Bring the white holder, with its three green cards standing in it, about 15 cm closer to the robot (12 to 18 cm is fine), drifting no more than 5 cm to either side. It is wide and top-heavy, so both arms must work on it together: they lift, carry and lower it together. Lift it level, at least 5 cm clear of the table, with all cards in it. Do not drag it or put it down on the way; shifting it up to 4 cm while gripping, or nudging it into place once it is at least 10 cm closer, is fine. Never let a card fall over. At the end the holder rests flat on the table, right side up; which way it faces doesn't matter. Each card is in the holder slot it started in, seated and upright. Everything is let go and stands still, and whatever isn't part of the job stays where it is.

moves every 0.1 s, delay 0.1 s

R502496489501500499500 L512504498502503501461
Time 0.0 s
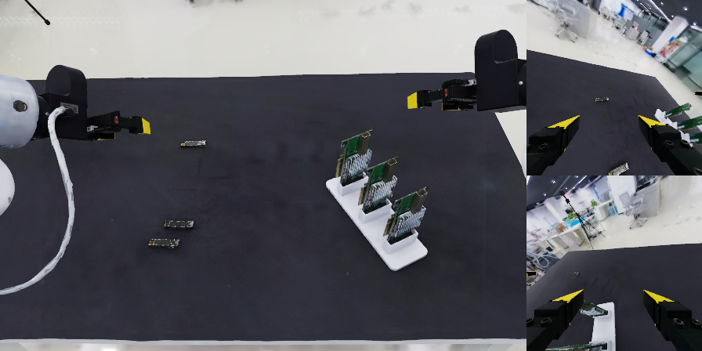C549 R568626397448564557585538536085e637531269 L437633392550567555587460470085e355548267

R504492478502500497500 L523507495503506502461
R503492468502499496500 L535512492503508501475
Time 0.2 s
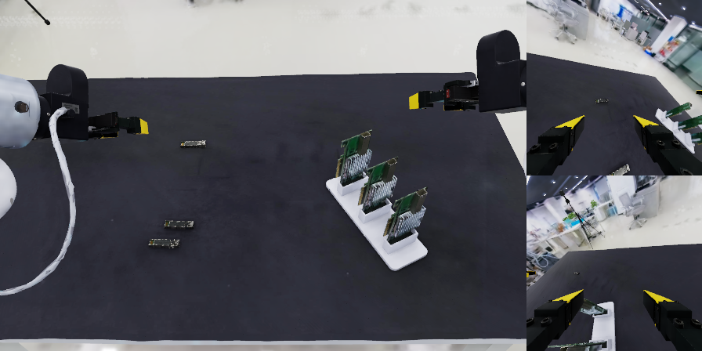C549 R569625393449564558586536536085e637529266 L440634392550567555586462466051e355549268

R502492464503499496500 L540513491504509501494
R502492464503499497500 L540514491503509501500
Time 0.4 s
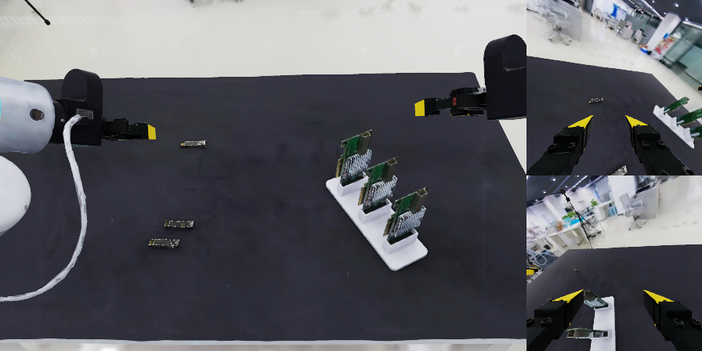C549 R570623387450564559587533537085e636526262 L447635391553565555585465460046e356551271

R501497463502499496500 L539515490503509502500
R501498463503499496500 L539514492504509502500
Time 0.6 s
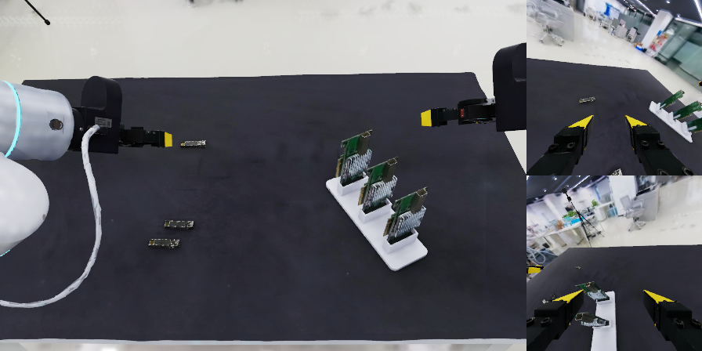C549 R571622381452564560587530538085e634522257 L453638389555565553583467454046e357553275

R500501460503499496500 L541514491504510502500
R499501473 L527510494502506501500
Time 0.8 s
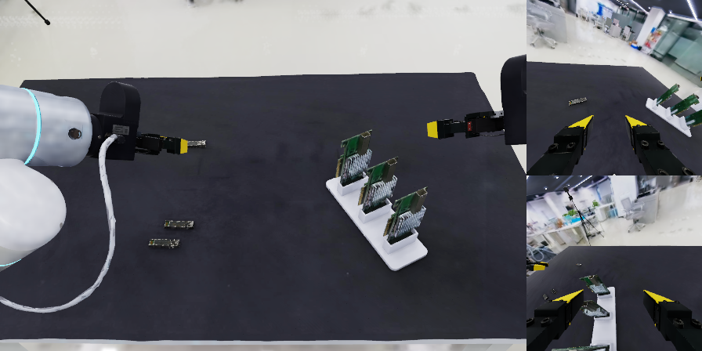C549 R571622376453564561588527539085e632520254 L459640388556564552581470449046e358555277

R497505474501499498500 L527508495502506500500
R499507471502500497500 L531510495504508501500
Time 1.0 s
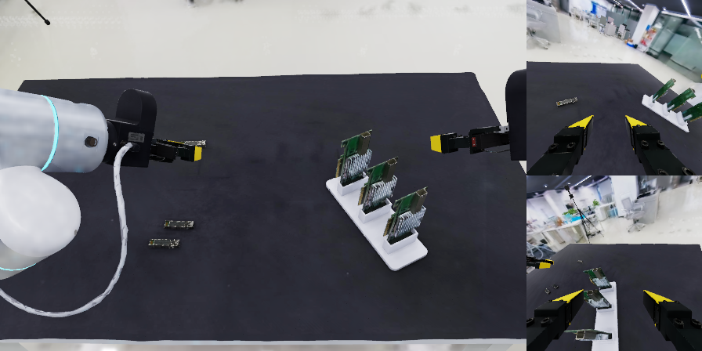C549 R571622370454563562588525540085e629517251 L465641387558563550578472444046e360558281

R499515462501500496500 L539513493504509502500
R497511473501499496500 L527510495502505501500
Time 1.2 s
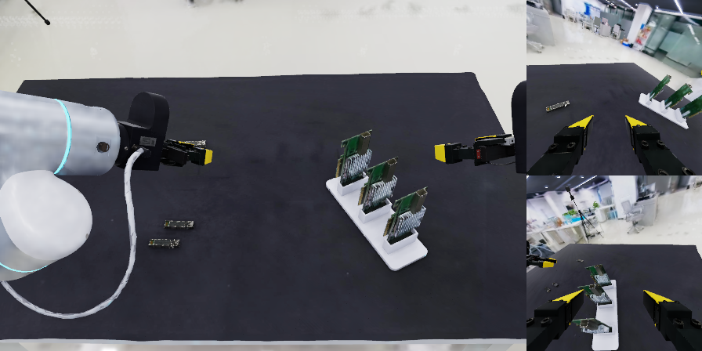C549 R572624365455563563589523540085e627516250 L470643386560563549576474440046e361560283

R496515475500499497500 L527509495503506501500
R497516474502499496500e495500501 L531512495504508502500
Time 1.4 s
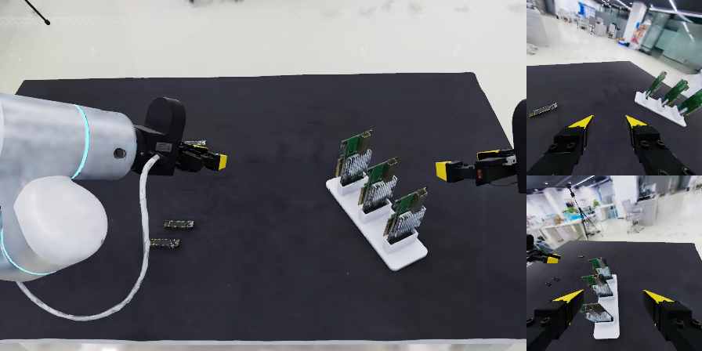C549 R573628359458564564590520539085e624515249 L476645385562562548573478436046e364562287

R488515470503498497500 L538514493504509502500
R486507483502497499500 L527509495503506501500
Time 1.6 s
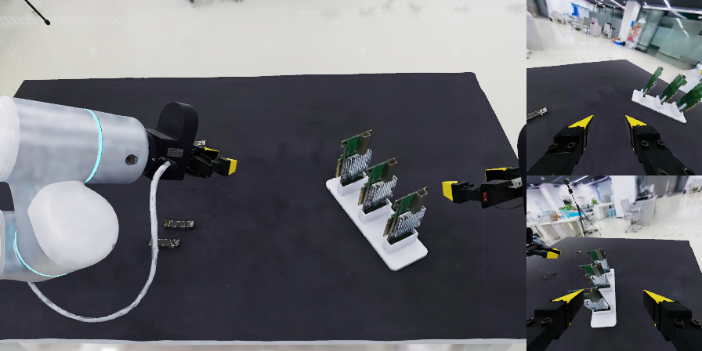C549 R573631353460564566590517539085e624515249 L483647384564562547569481431046e366564290

R488514484501497498500 L526510495502506501500
R494523480502499497500 L530512496504507502500
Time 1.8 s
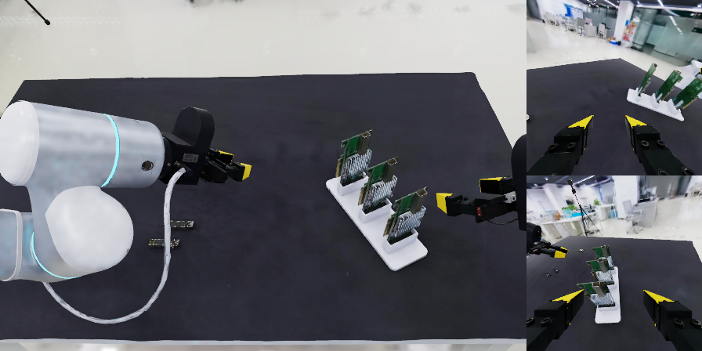C549 R571632350459563566590515541085e624516252 L487648383565561545567483428046e368567293

R491530474502499496500 L538514494504509502500
R491523481500498498500 L528511494502506501500
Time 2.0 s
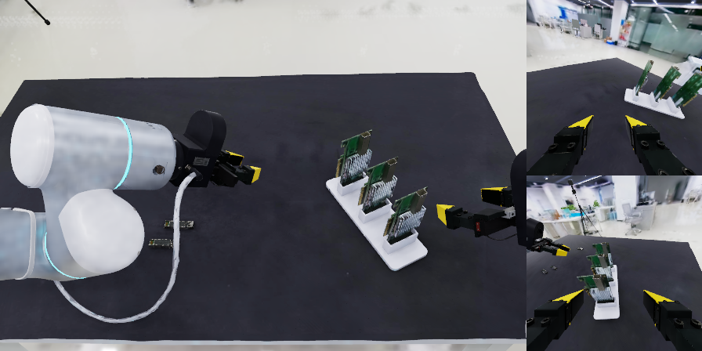C549 R571636346462562569591511540085e623518257 L493650382566561544563487423046e371569295

R489528484499497498500 L527510496502506501500
R492530486501499497500 L532511497504507502500
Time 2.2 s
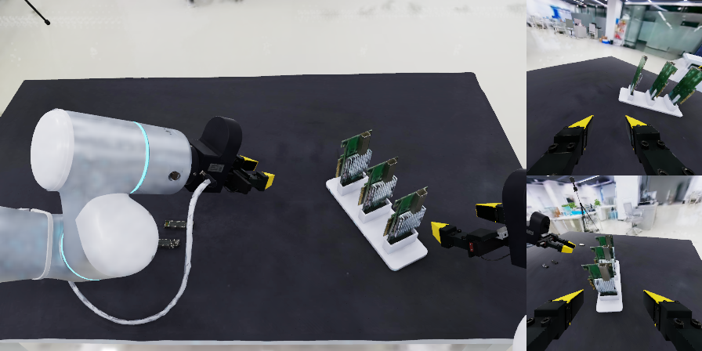C549 R569639344462561569590509542085e622521264 L497652382567561542560488421046e374571298

R490541481500499496500 L538514495504509502500
R491534484498498497500e496528542 L527510495503506501500
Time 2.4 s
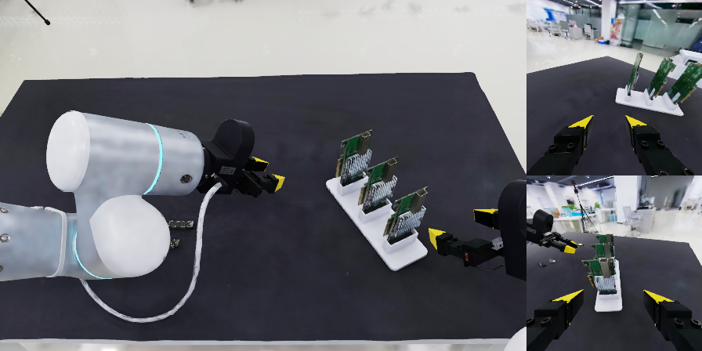C549 R568644342464560572591506541085e620526272 L504654381569560540555492417046e377573301

R489533489497497497500e500528536 L523509497502505501500
R490522500 L522509499503505502500
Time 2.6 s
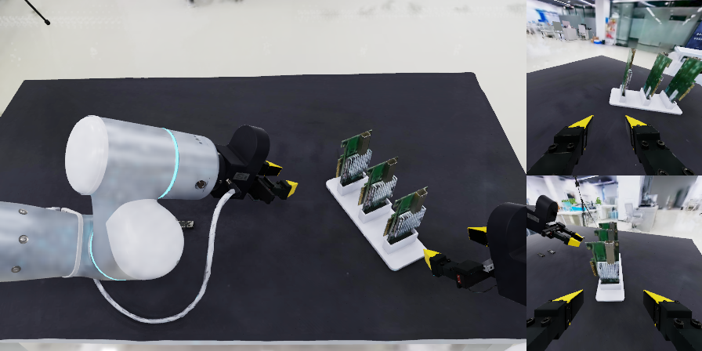C549 R567649339464562570590504543085e619530279 L507656380569560539553493416046e379575302

R491525499499500499500 L523509498502505501500
R493523498 L520508497502505501500
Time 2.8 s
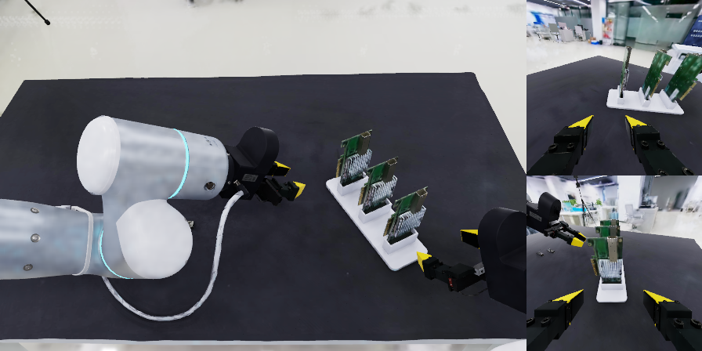C549 R565653340465561571590503543085e618535286 L512657380570560538550496413046e382577304

R493518498499499498500e499523522 L515506498501503501500
R495513501e505519516 L512505500501502500500
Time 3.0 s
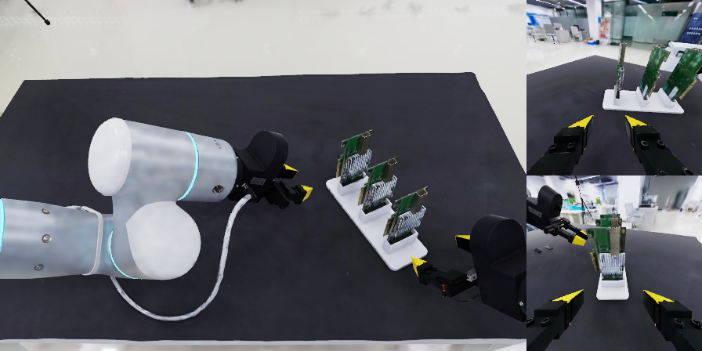C549 R564657339465563570590501544085e617539289 L515658380571560537548497412046e384578305

R494507505500501501500 L511505500501503500500
R496506505 L508506500
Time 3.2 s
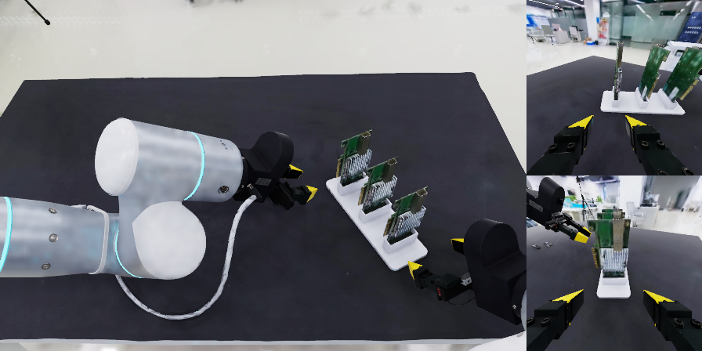C549 R563658340466562570590501543085e617541292 L517659380571560536546499411046e385580306

R496506504e504513509 L507504501500501500500
R497505503501500499500e508513508 L506503501501502501500
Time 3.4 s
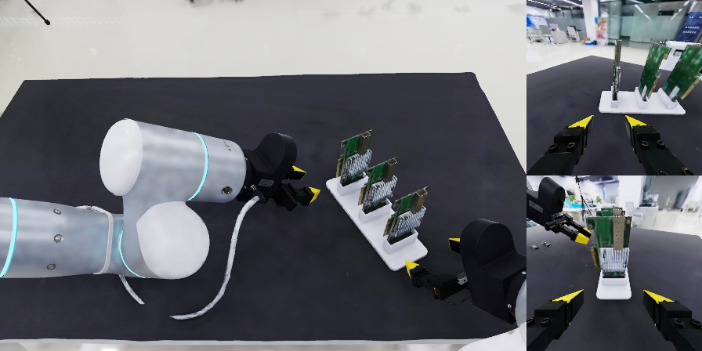C549 R563659341466563570590501544085e617543293 L517660380571560536546498411046e385581306

R497504504 L507503500
R496505503 L507502501
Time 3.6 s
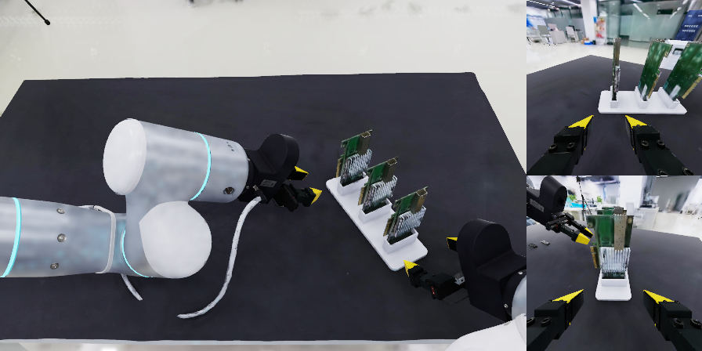C549 R562659342466562571590500543085e619545294 L519660381571560535545500411046e386581307

R498505503 L507502500501501500500
R499503502e505507504 L504502500
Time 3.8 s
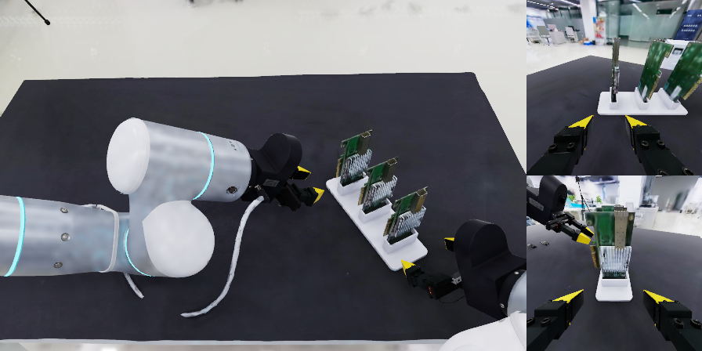C549 R562660342466562571590500543085e619546295 L520660381572560535544500410046e387582307

Re505505502 L502502499
hold
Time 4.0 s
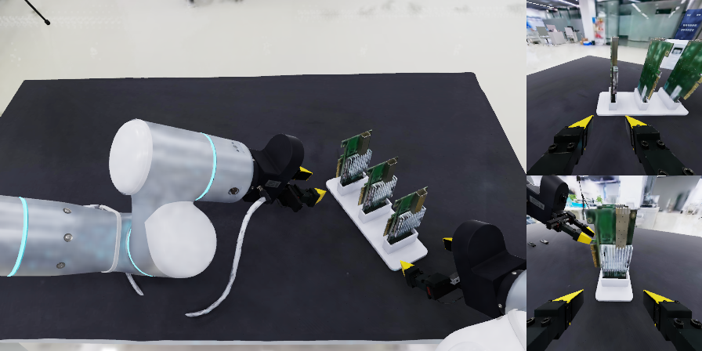C549 R562661342466562570590500544085e619547295 L520661381572560535544500410046e388582307

hold
hold
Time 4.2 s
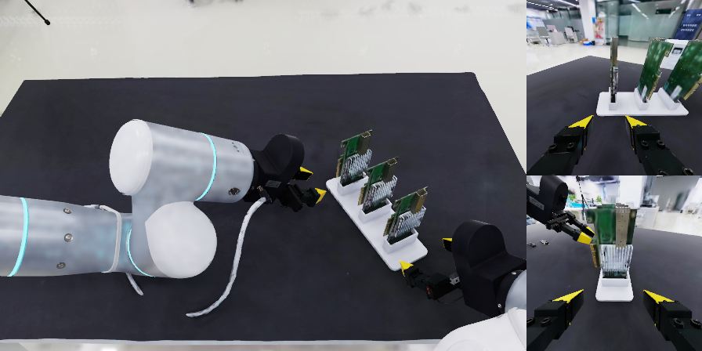C549 R562661342466562570590500544085e620547295 L520661381572560535544500410046e388582308

R497503507 L508504502
R494507514 L515508505
R492511519 L523511506500501500500
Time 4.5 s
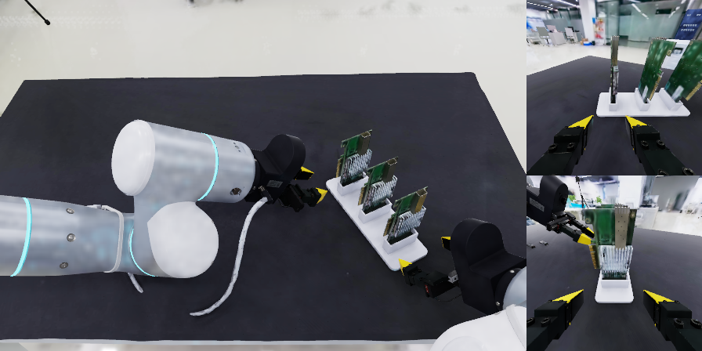C549 R560661345466562571590500543085e619548296 L522662382572560536544501410046e390583309

R492512519 L524512506
R494511515e497513510 L520510504
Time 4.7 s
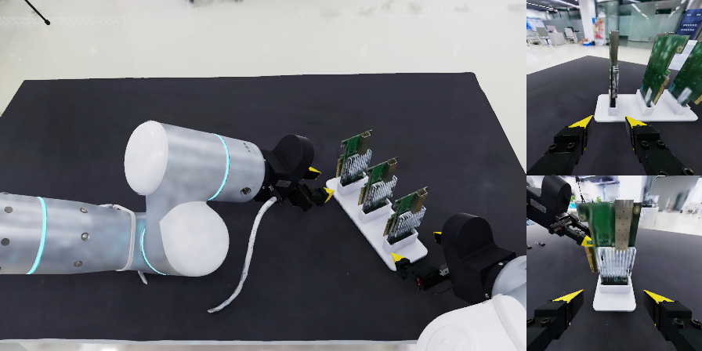C549 R559663348466562571590501543085e618549298 L527664383572560535544501410046e393585310

R495509513e499512509 L516509503
R495508511 L514508504
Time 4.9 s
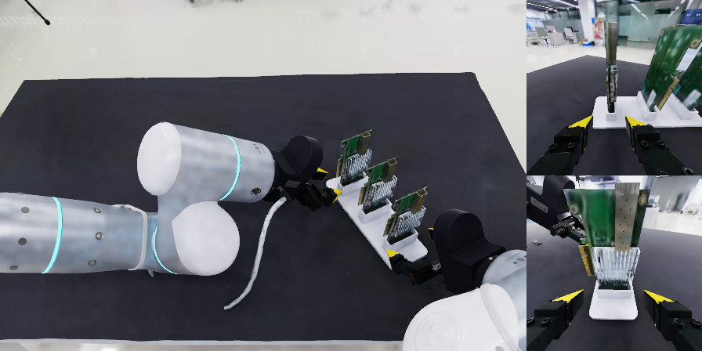C549 R558665351466562571590500543085e618551299 L530665384572560535544501410046e396587311

R496507509 L512507504
R496506507 L510506502
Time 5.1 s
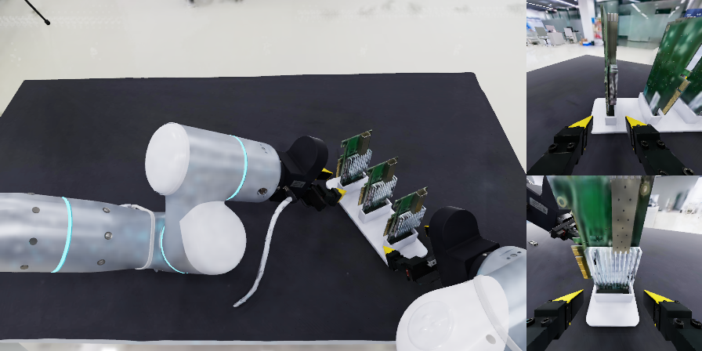C549 R557666352466562571590500543085e618552300 L531666385572560535544501410046e398588312

R498505504 L506505501
R498504504500501499494 L505504501499501500494
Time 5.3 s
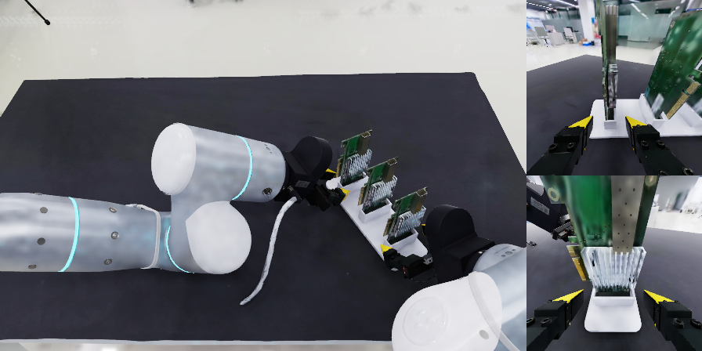C549 R557667354466562571590500543085e617553300 L533667385572560535543501410046e400589312

R498504504500501499494 L504504502499501500494
R497504504500500500492e502507504 L505503503500500500489
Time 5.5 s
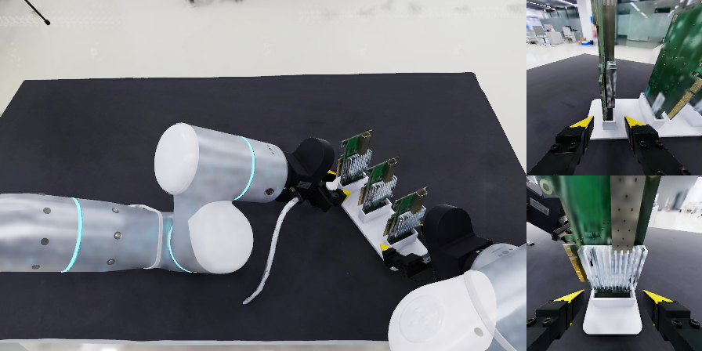C549 R556667354467562571591500542080e616553301 L534668385572560534543500410041e400590312

R498503504500499500495e504507503 L505503502500500500491
R498504504 L506503501500500500495
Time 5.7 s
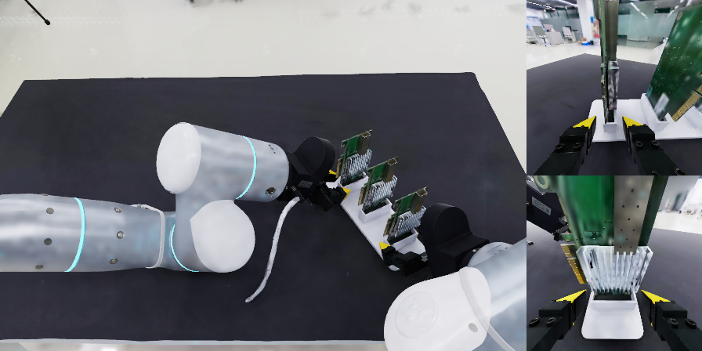C549 R556668355466562571590500543076e616554301 L535668386572560534543500410033e401590313

R499502504 L504502501
R499502502500500500494 L503501501500500500494
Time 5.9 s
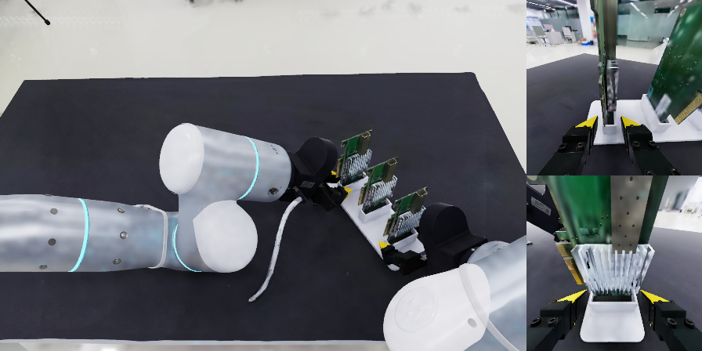C549 R556668356466562571590500543076e617555301 L536668386572560534543500410032e402591313

R499501500500500500494 L501501501499500500494
R499501500500500500487 L500501500499500500487
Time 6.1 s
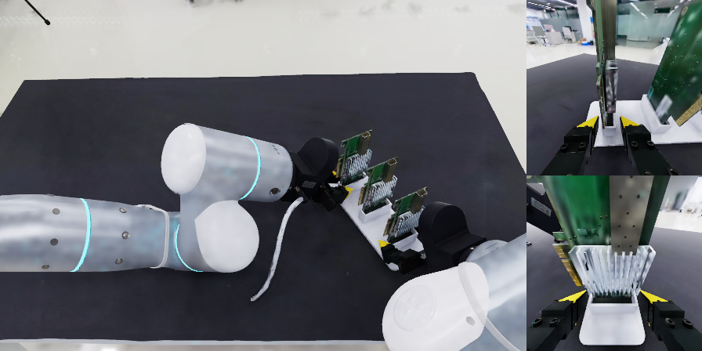C549 R556668356466562571590500543072e617555302 L536669386572560534543500410028e402591313

R500501500501500500487 L500500500500500500487
R500501500500500500487 L500500500500500500487
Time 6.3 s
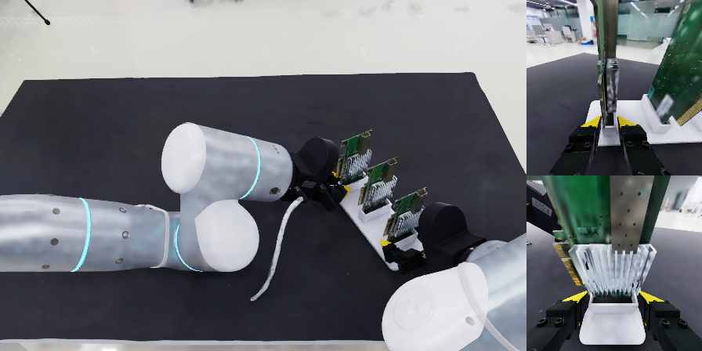C549 R556668356467562571591500542062e617555302 L536669386572560534543500410019e402591313

R500502499500500500491 L500500500500500500491
R500501499500500500494 L501500499500500500494
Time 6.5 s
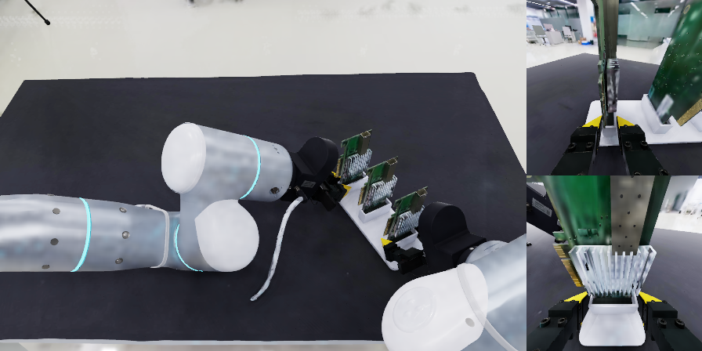C549 R556668356467562571591500542062e617555302 L536669386572560534543500410019e402591313

R500501499500500499494 L501500499500500500494
R500501499500500499504 L501500499500500500504
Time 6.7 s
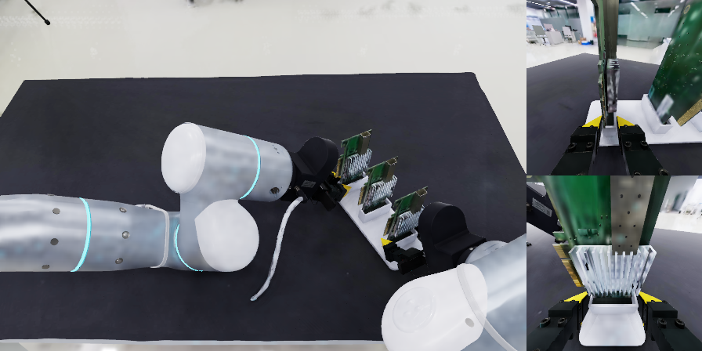C549 R556668356467561571591500542062e617555302 L536669386572560534543500410019e402591313

hold
hold
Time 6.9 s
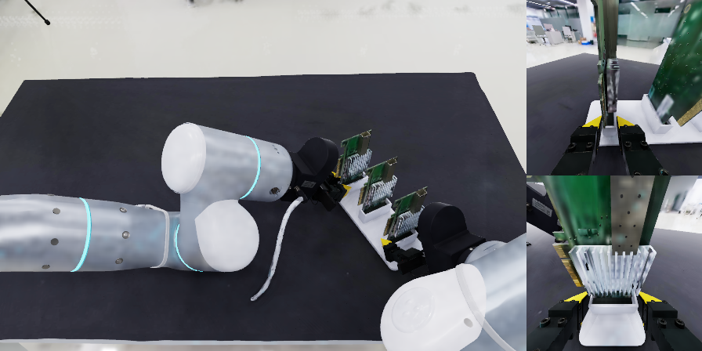C549 R556668356467562572591500542062e616555302 L536669386572560534543500410019e402591313

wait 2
R500493500 L500492500
R500485500 L500484500
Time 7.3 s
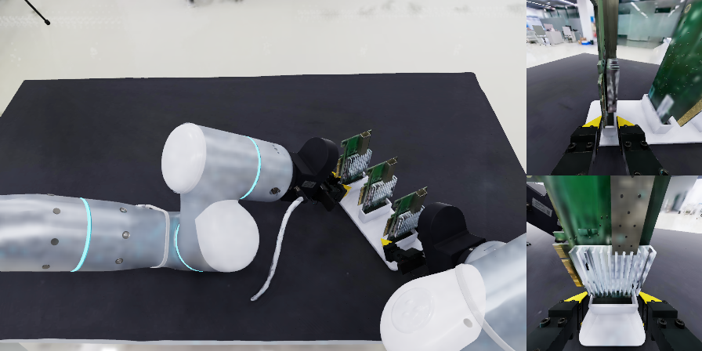C549 R556668356467562571591500542062e616554301 L536669386572560534543500410019e402590313

R499472501 L500472501
R499462503 L500462502
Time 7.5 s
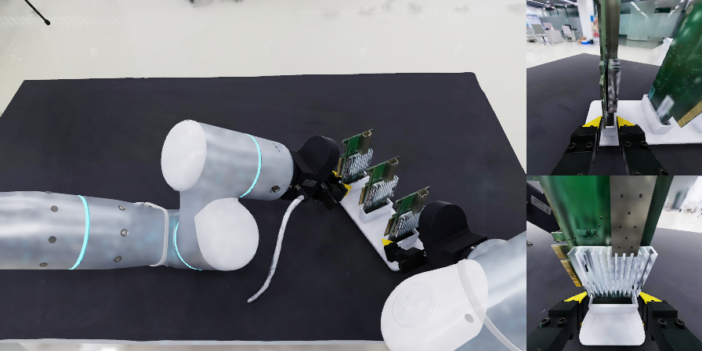C549 R556666355467563570591500542062e616551300 L536666386572561534543499410020e402588313

R499458504 L499460503
R499459505 L499461504
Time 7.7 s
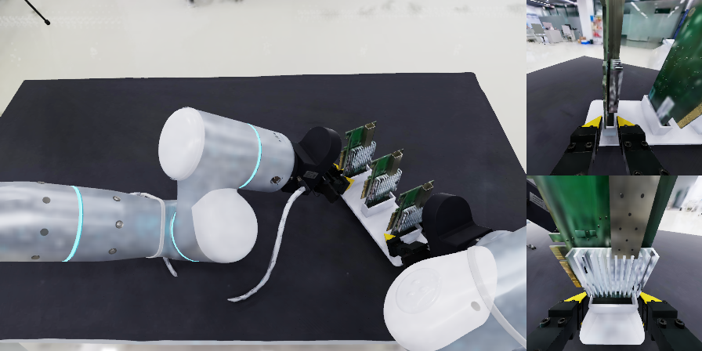C549 R556659355467564570591500542062e616543293 L536659386572561534543499410020e402582311

R499472504 L499475503
R499483504 L499486503
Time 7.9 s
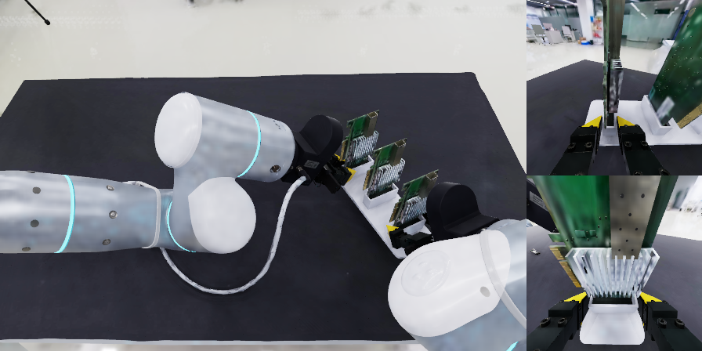C549 R556654356467563571591500542062e616539290 L536653386572560534543500410020e401579311

R499493502 L499496501
R499496501
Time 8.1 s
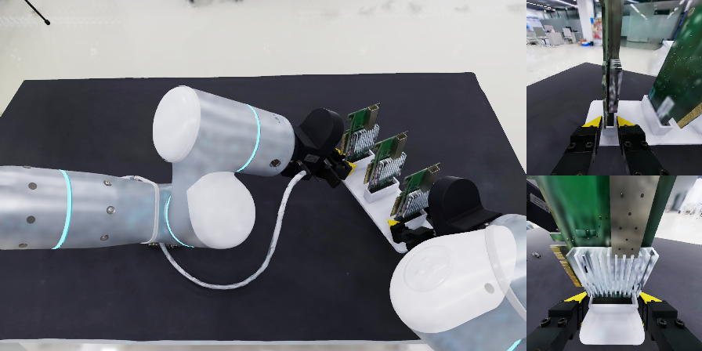C549 R556653356467562571591499542062e616538289 L536653386572560534543500410020e401578310

R499497501
R499498501
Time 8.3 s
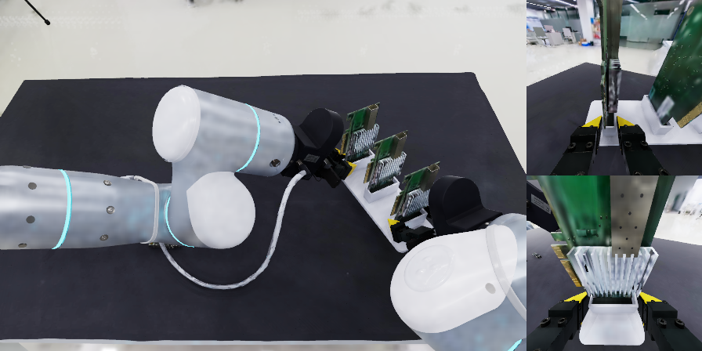C549 R556653356467562571591499542062e616537288 L536652386572560534543500410019e401578310

R499498501
hold
R501499494500497501500 L498500492500497500500
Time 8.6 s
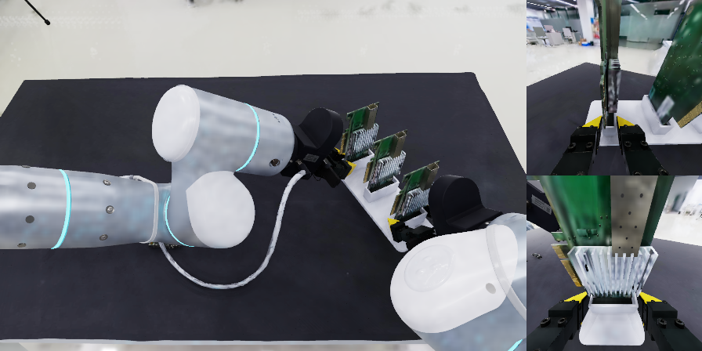C549 R556652356467562571591499542062e617537288 L536652386572560534543500410019e401577310

R503500487500495501500 L497500483500495500500
R506502476499492500500 L497501470501494501500
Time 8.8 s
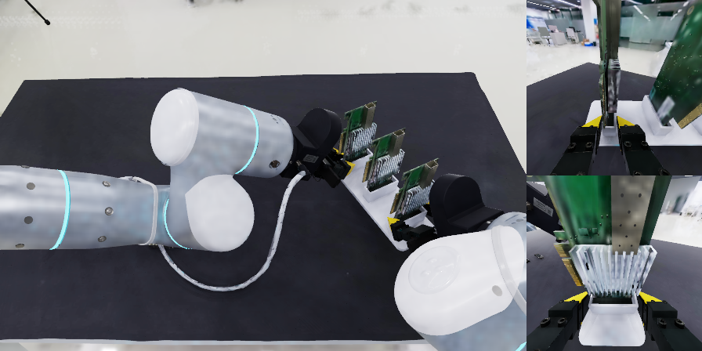C549 R555651355465561571590499545062e618537287 L535652385571560537546499411020e402576310

R507503471499490500500 L497501463501492502500
R508503468499489500500 L497502459501492503500
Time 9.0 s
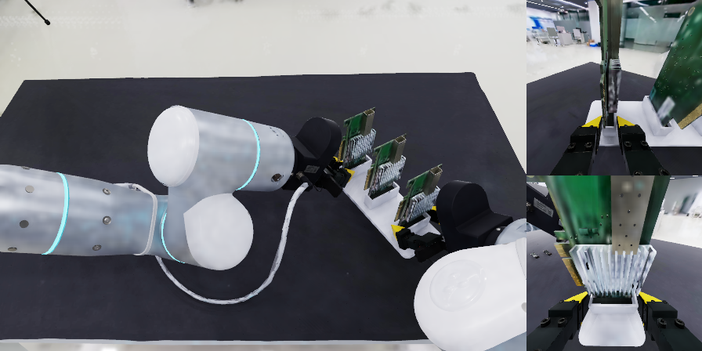C549 R556651350460561568586499552062e625537284 L534652378569559543554498416020e406568308

R508503468498489500500 L498501458501492503500
R506502474498492500500 L499502465502495503500
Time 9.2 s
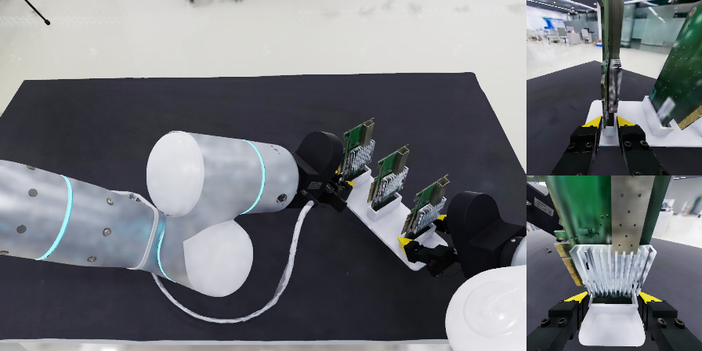C549 R557652344454562564581499558062e630537280 L532652371565559547561497420020e413560305

R507501474499492500500e534504478 L500501465502495503500
R507502473500490500500e538505473 L498503462501492502500
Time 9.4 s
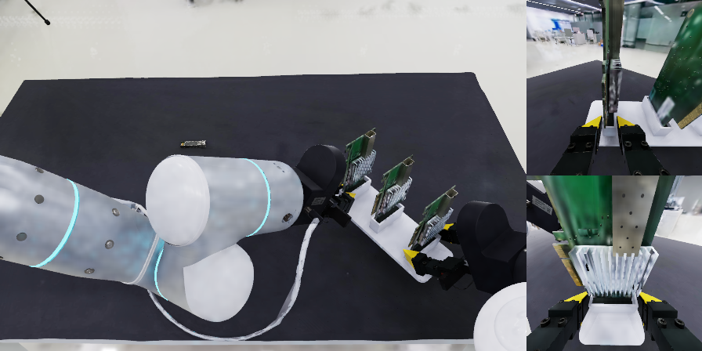C549 R558652340451562561577497564062e636537276 L532652365562559551564498424020e421553301

R506500480499495503500 L500502470501496502500
R508506479499495501500 L502507469501497503500
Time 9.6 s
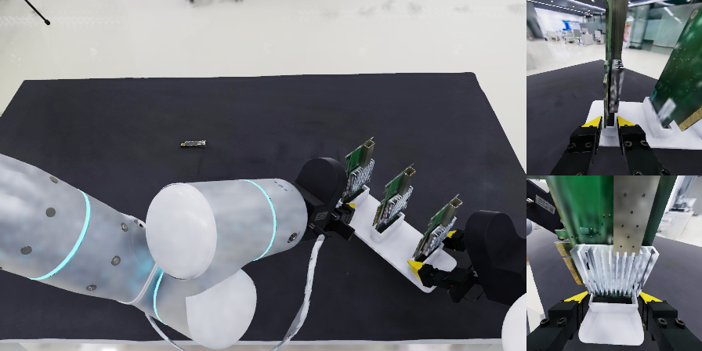C549 R559652335447562558574499567062e642538272 L532652359559560554568499426020e428549298

R506507479499492500500 L499509468500493501500
R507517477498493500500 L501518465500494503500
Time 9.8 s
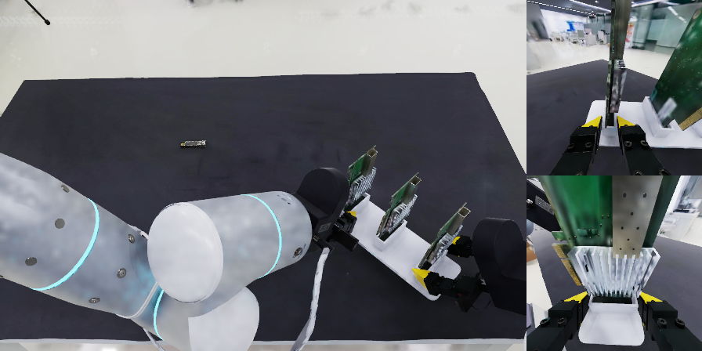C549 R559652332444561555570499572062e646539269 L530652355556559558573498431020e435546295

R507521480499495500500e528523496 L502522470501496503500
R505518486498497500500e521520499 L503518479
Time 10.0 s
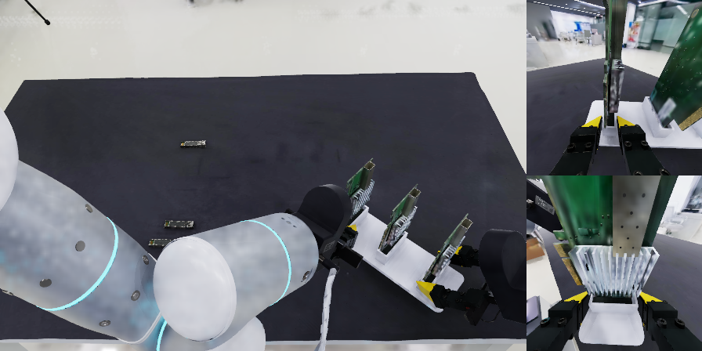C549 R560655330442561554567497574062e649540268 L530654351554559560575499434020e441545293

R501516493497500502500 L501520488
R501516499 L501518495
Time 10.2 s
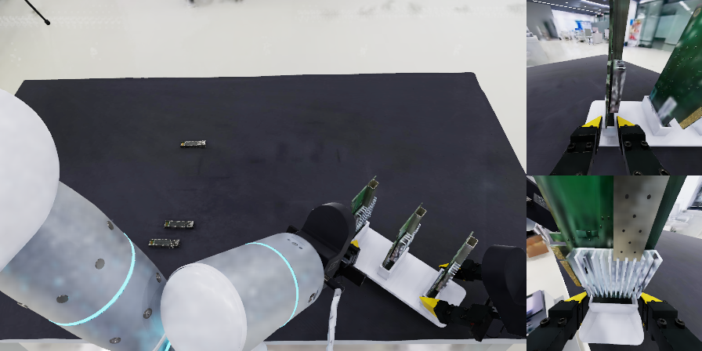C549 R561658327441562552566499576062e653544268 L531658347553560561576500434020e446547293

R500518497 L501519495499500500500
R500517497e511522509 L500517496
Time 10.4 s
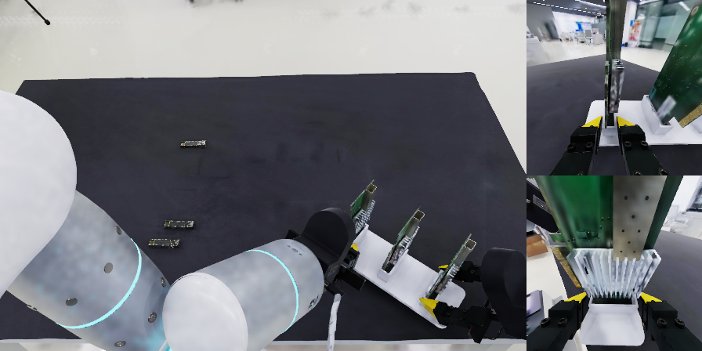C549 R561661327441562552565499576062e654549271 L531662346552560561576500435019e448549294

R500514499e512520505 L500513498
R499511501498501503500 L501510501
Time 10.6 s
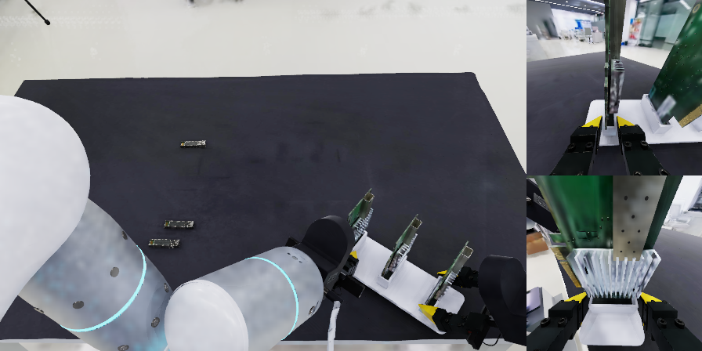C549 R561663326441562552565498576062e656552272 L530664346552560560576499435019e448551295

R500510501 L501509501
R501507500 L501506500
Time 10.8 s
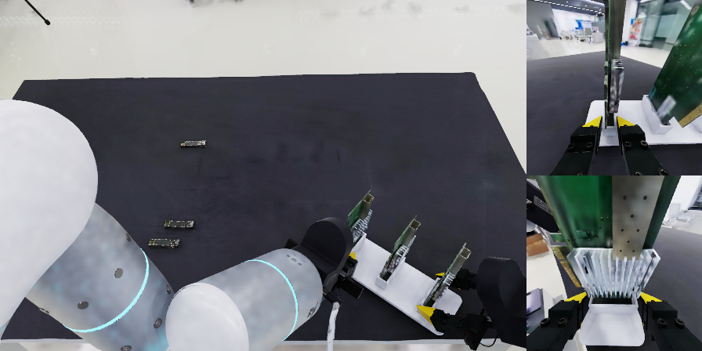C549 R561665326440562551565499576062e658555273 L530666346552560560576499435019e449553296

R500506500 L501505500
R500506501 L501505500
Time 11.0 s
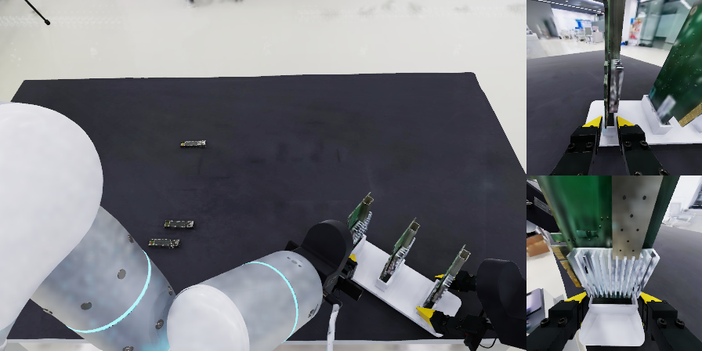C549 R561666326440562551565500576062e658556273 L531666346552560560576499435019e449553296

R500507500 L501506500
R500507500e507513502 L501506500
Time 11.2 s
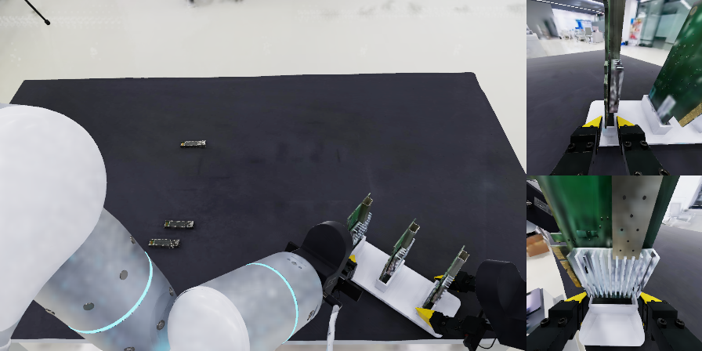C549 R561667326440562551565500576062e659557274 L531667346552560560576499435019e449555297

R500507500e508514501 L501505500
R499504502 L500502501
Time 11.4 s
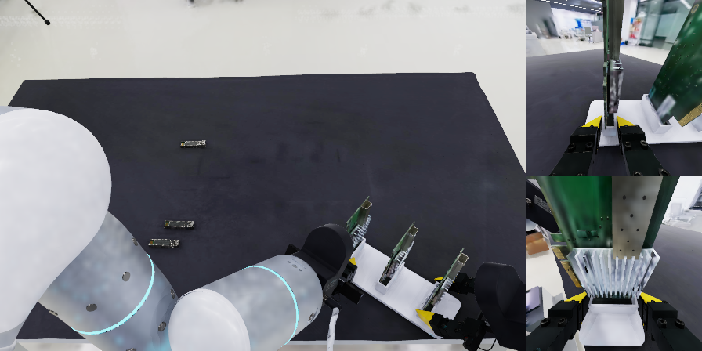C549 R561668326441562551565499576062e659559274 L531668346552561560576499435019e449555297

R499503501
hold
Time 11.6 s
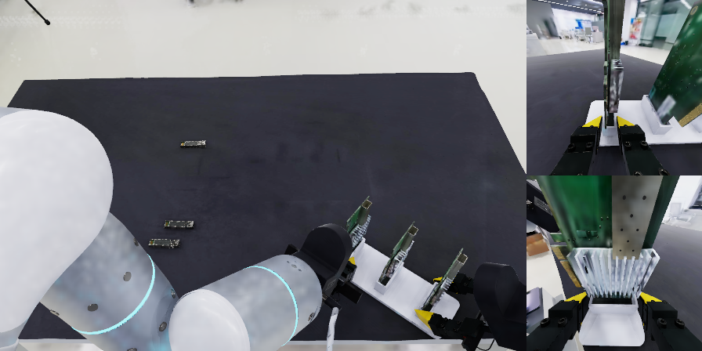C549 R561668326440562551565499576062e660560274 L530669346552560560576499435019e449556297

hold
hold
hold
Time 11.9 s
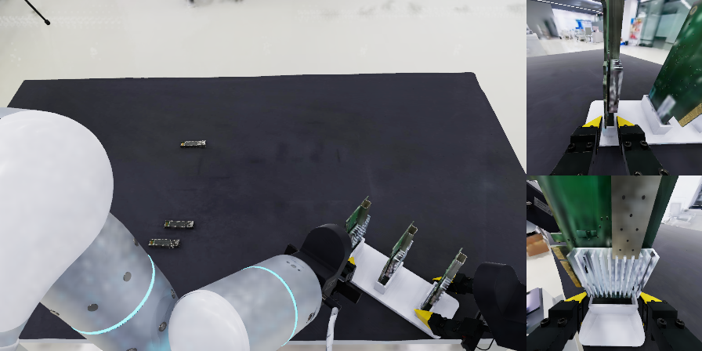C549 R561668326440561551565500576062e660560274 L530669346552560560576500435019e449556297

hold
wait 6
R500502500499501500524 L501500500500500500527
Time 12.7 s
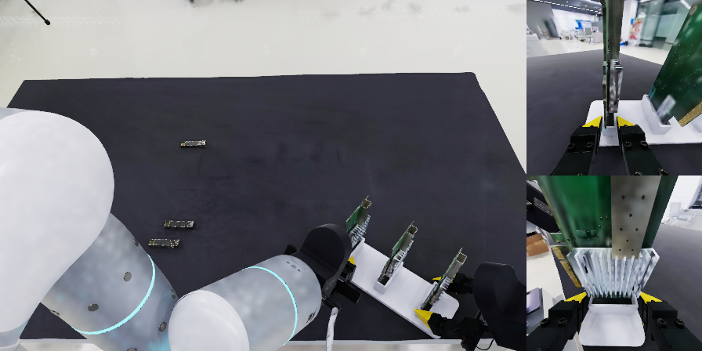C549 R561668326440561551565500576062e660560274 L530669346552560560576500435019e450556297

R500502500499501500524 L501500500500500500527
R500501499500500500515 L501500500500500500517
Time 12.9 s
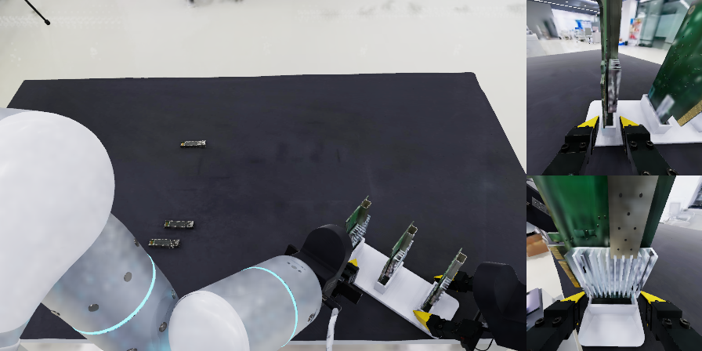C549 R561668327440562552565500576076e660561275 L531669346552560560576500435036e450556297

hold
hold
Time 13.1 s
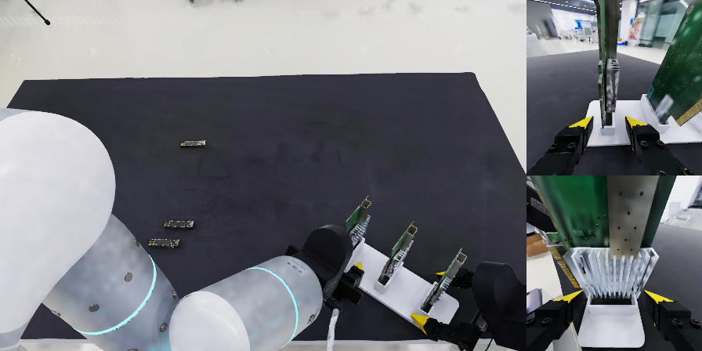C549 R561668327440561552565500576084e660561275 L531669346553560560575500434045e450556297

hold
hold
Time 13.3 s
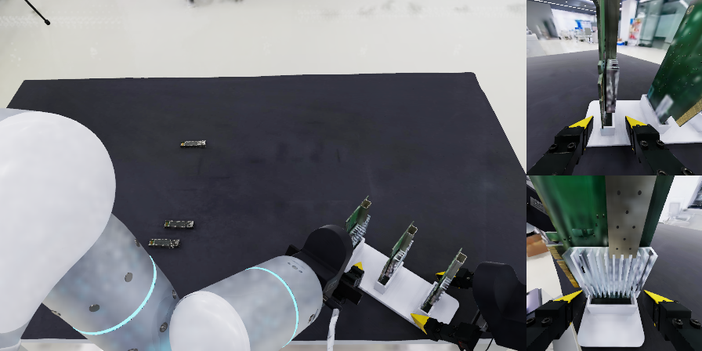C549 R561668327441562552565500576084e661561274 L531669346552560560576500435045e450556297

R506496494 L494495494
R513491489 L489491488
R521481484 L482482481
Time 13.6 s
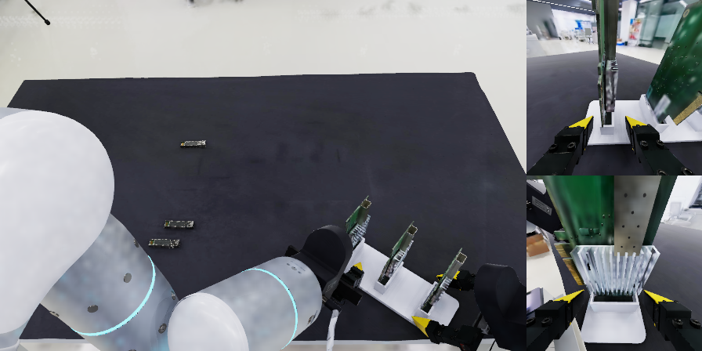C549 R562668325440562551565500576084e661559272 L530668344553560560575500434045e449555297

R527474482 L478476478
R526470487 L480473480
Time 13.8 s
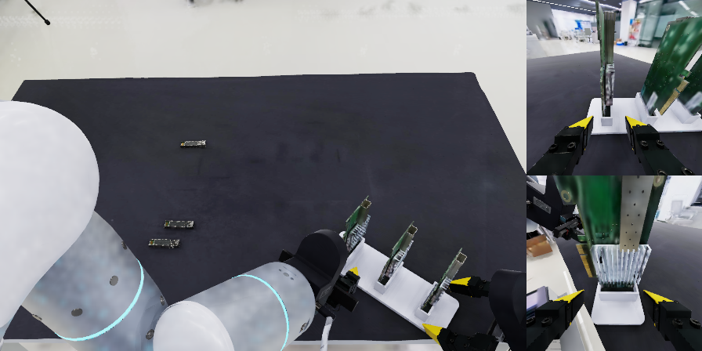C549 R565664319439562549564502577084e663552261 L526663339553560560575499434045e447550295

R524470493503502498500 L483474483
R515478500503501499500e496472455 L489483492
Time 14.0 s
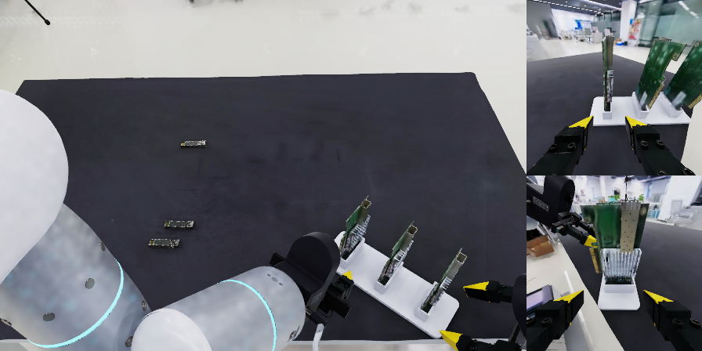C549 R570660316440563549565502576084e663545251 L523659336553560560575499434045e445546292

R508486505503501499500e498487475 L494492498
R505492508 L497498501
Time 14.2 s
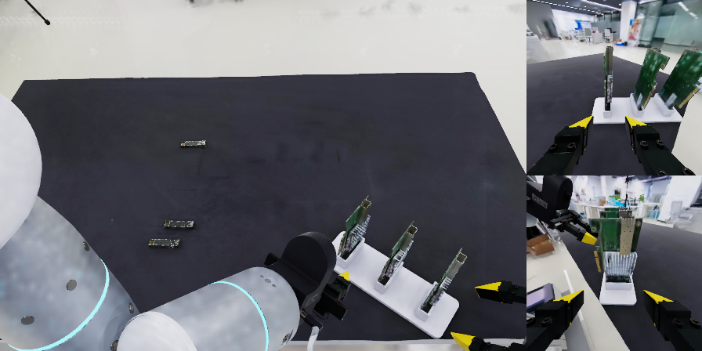C549 R571658316440563550565501576084e662541245 L522657335553560560576499434045e444544291

R501494506 L498499500
R500497503 L498500500
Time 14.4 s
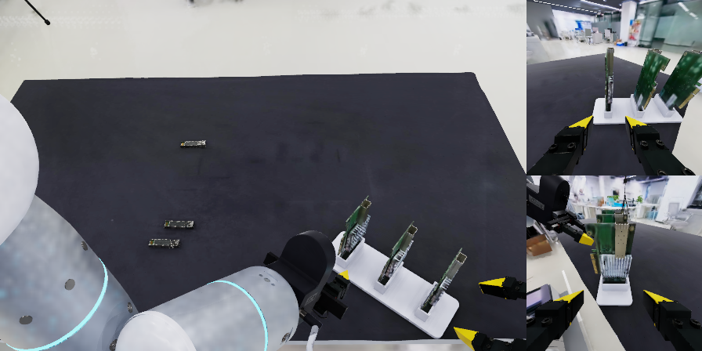C549 R571657317441562551565500576084e662541244 L522657335553560560576499434045e443544291

R500498502
hold
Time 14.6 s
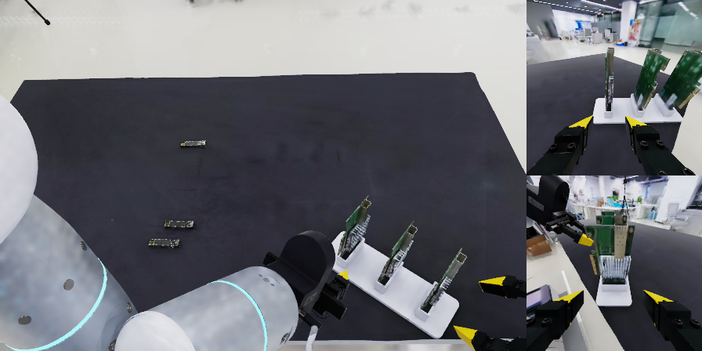C549 R571657317441562551565500576084e662541244 L522657335553560560576499434045e443544291

hold
hold
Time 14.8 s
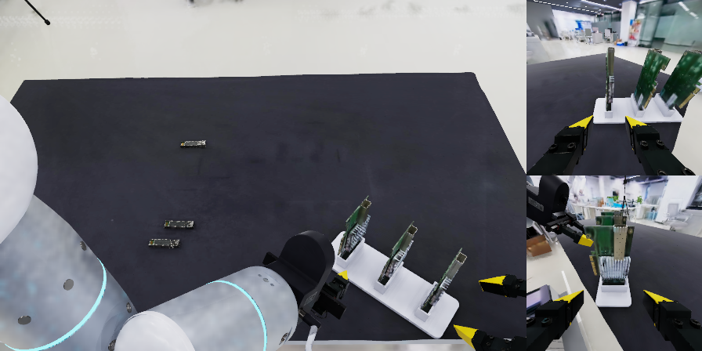C549 R571656317441562551565500576084e662541244 L522657335553560560576500435045e443544291

hold
hold
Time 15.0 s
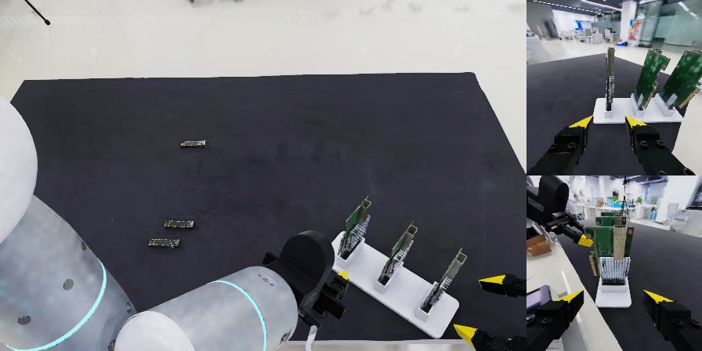C549 R571656317441562551565500576084e662541244 L522657335553560560576500434045e443544291

hold
hold
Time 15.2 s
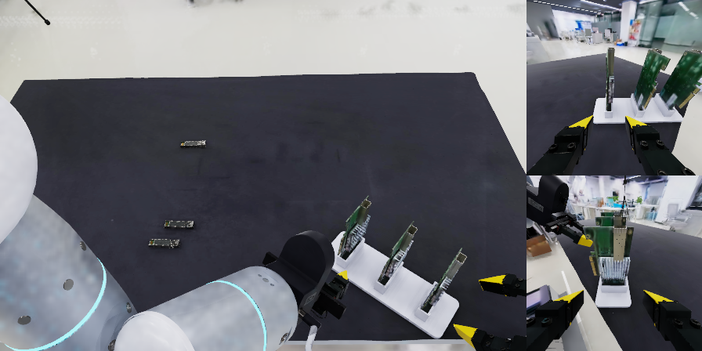C549 R571656317441562551565500576084e662541244 L522657335553560560576500434045e443544291

hold
hold
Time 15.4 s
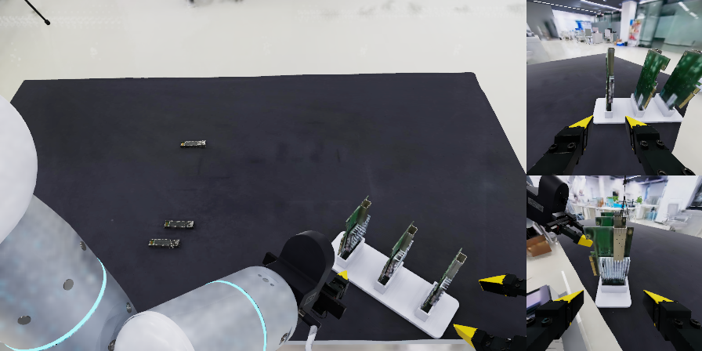C549 R571656317441562551565500576084e662541244 L522657335553560560576500434045e443544291

hold
hold
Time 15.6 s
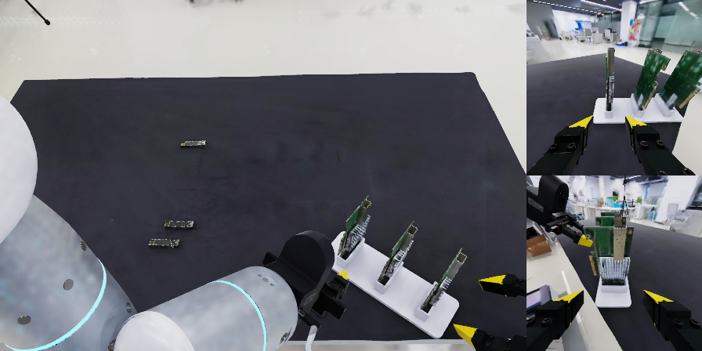C549 R571656317441562551565500576084e662541244 L522657335553560560576500435045e443544291

hold
hold
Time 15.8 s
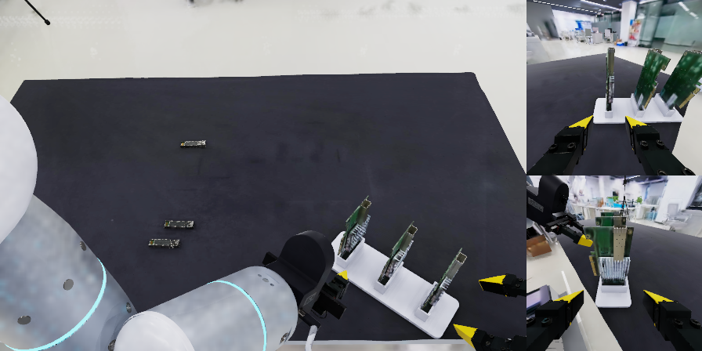C549 R571656317441562551565500576084e662541244 L522657335553560560576500435045e443544291

hold
hold
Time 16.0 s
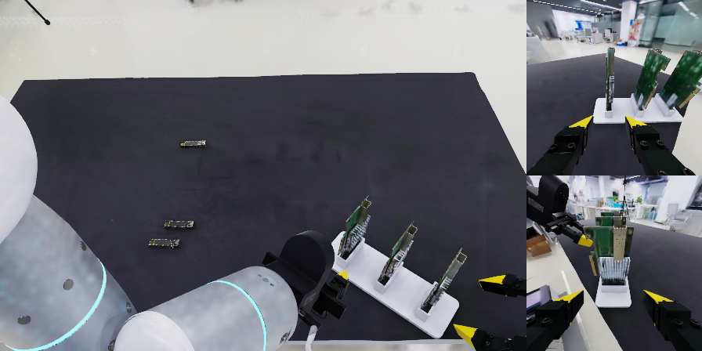C549 R571656317441562551565500576084e662541244 L522657335553560560576500435045e443544291

done
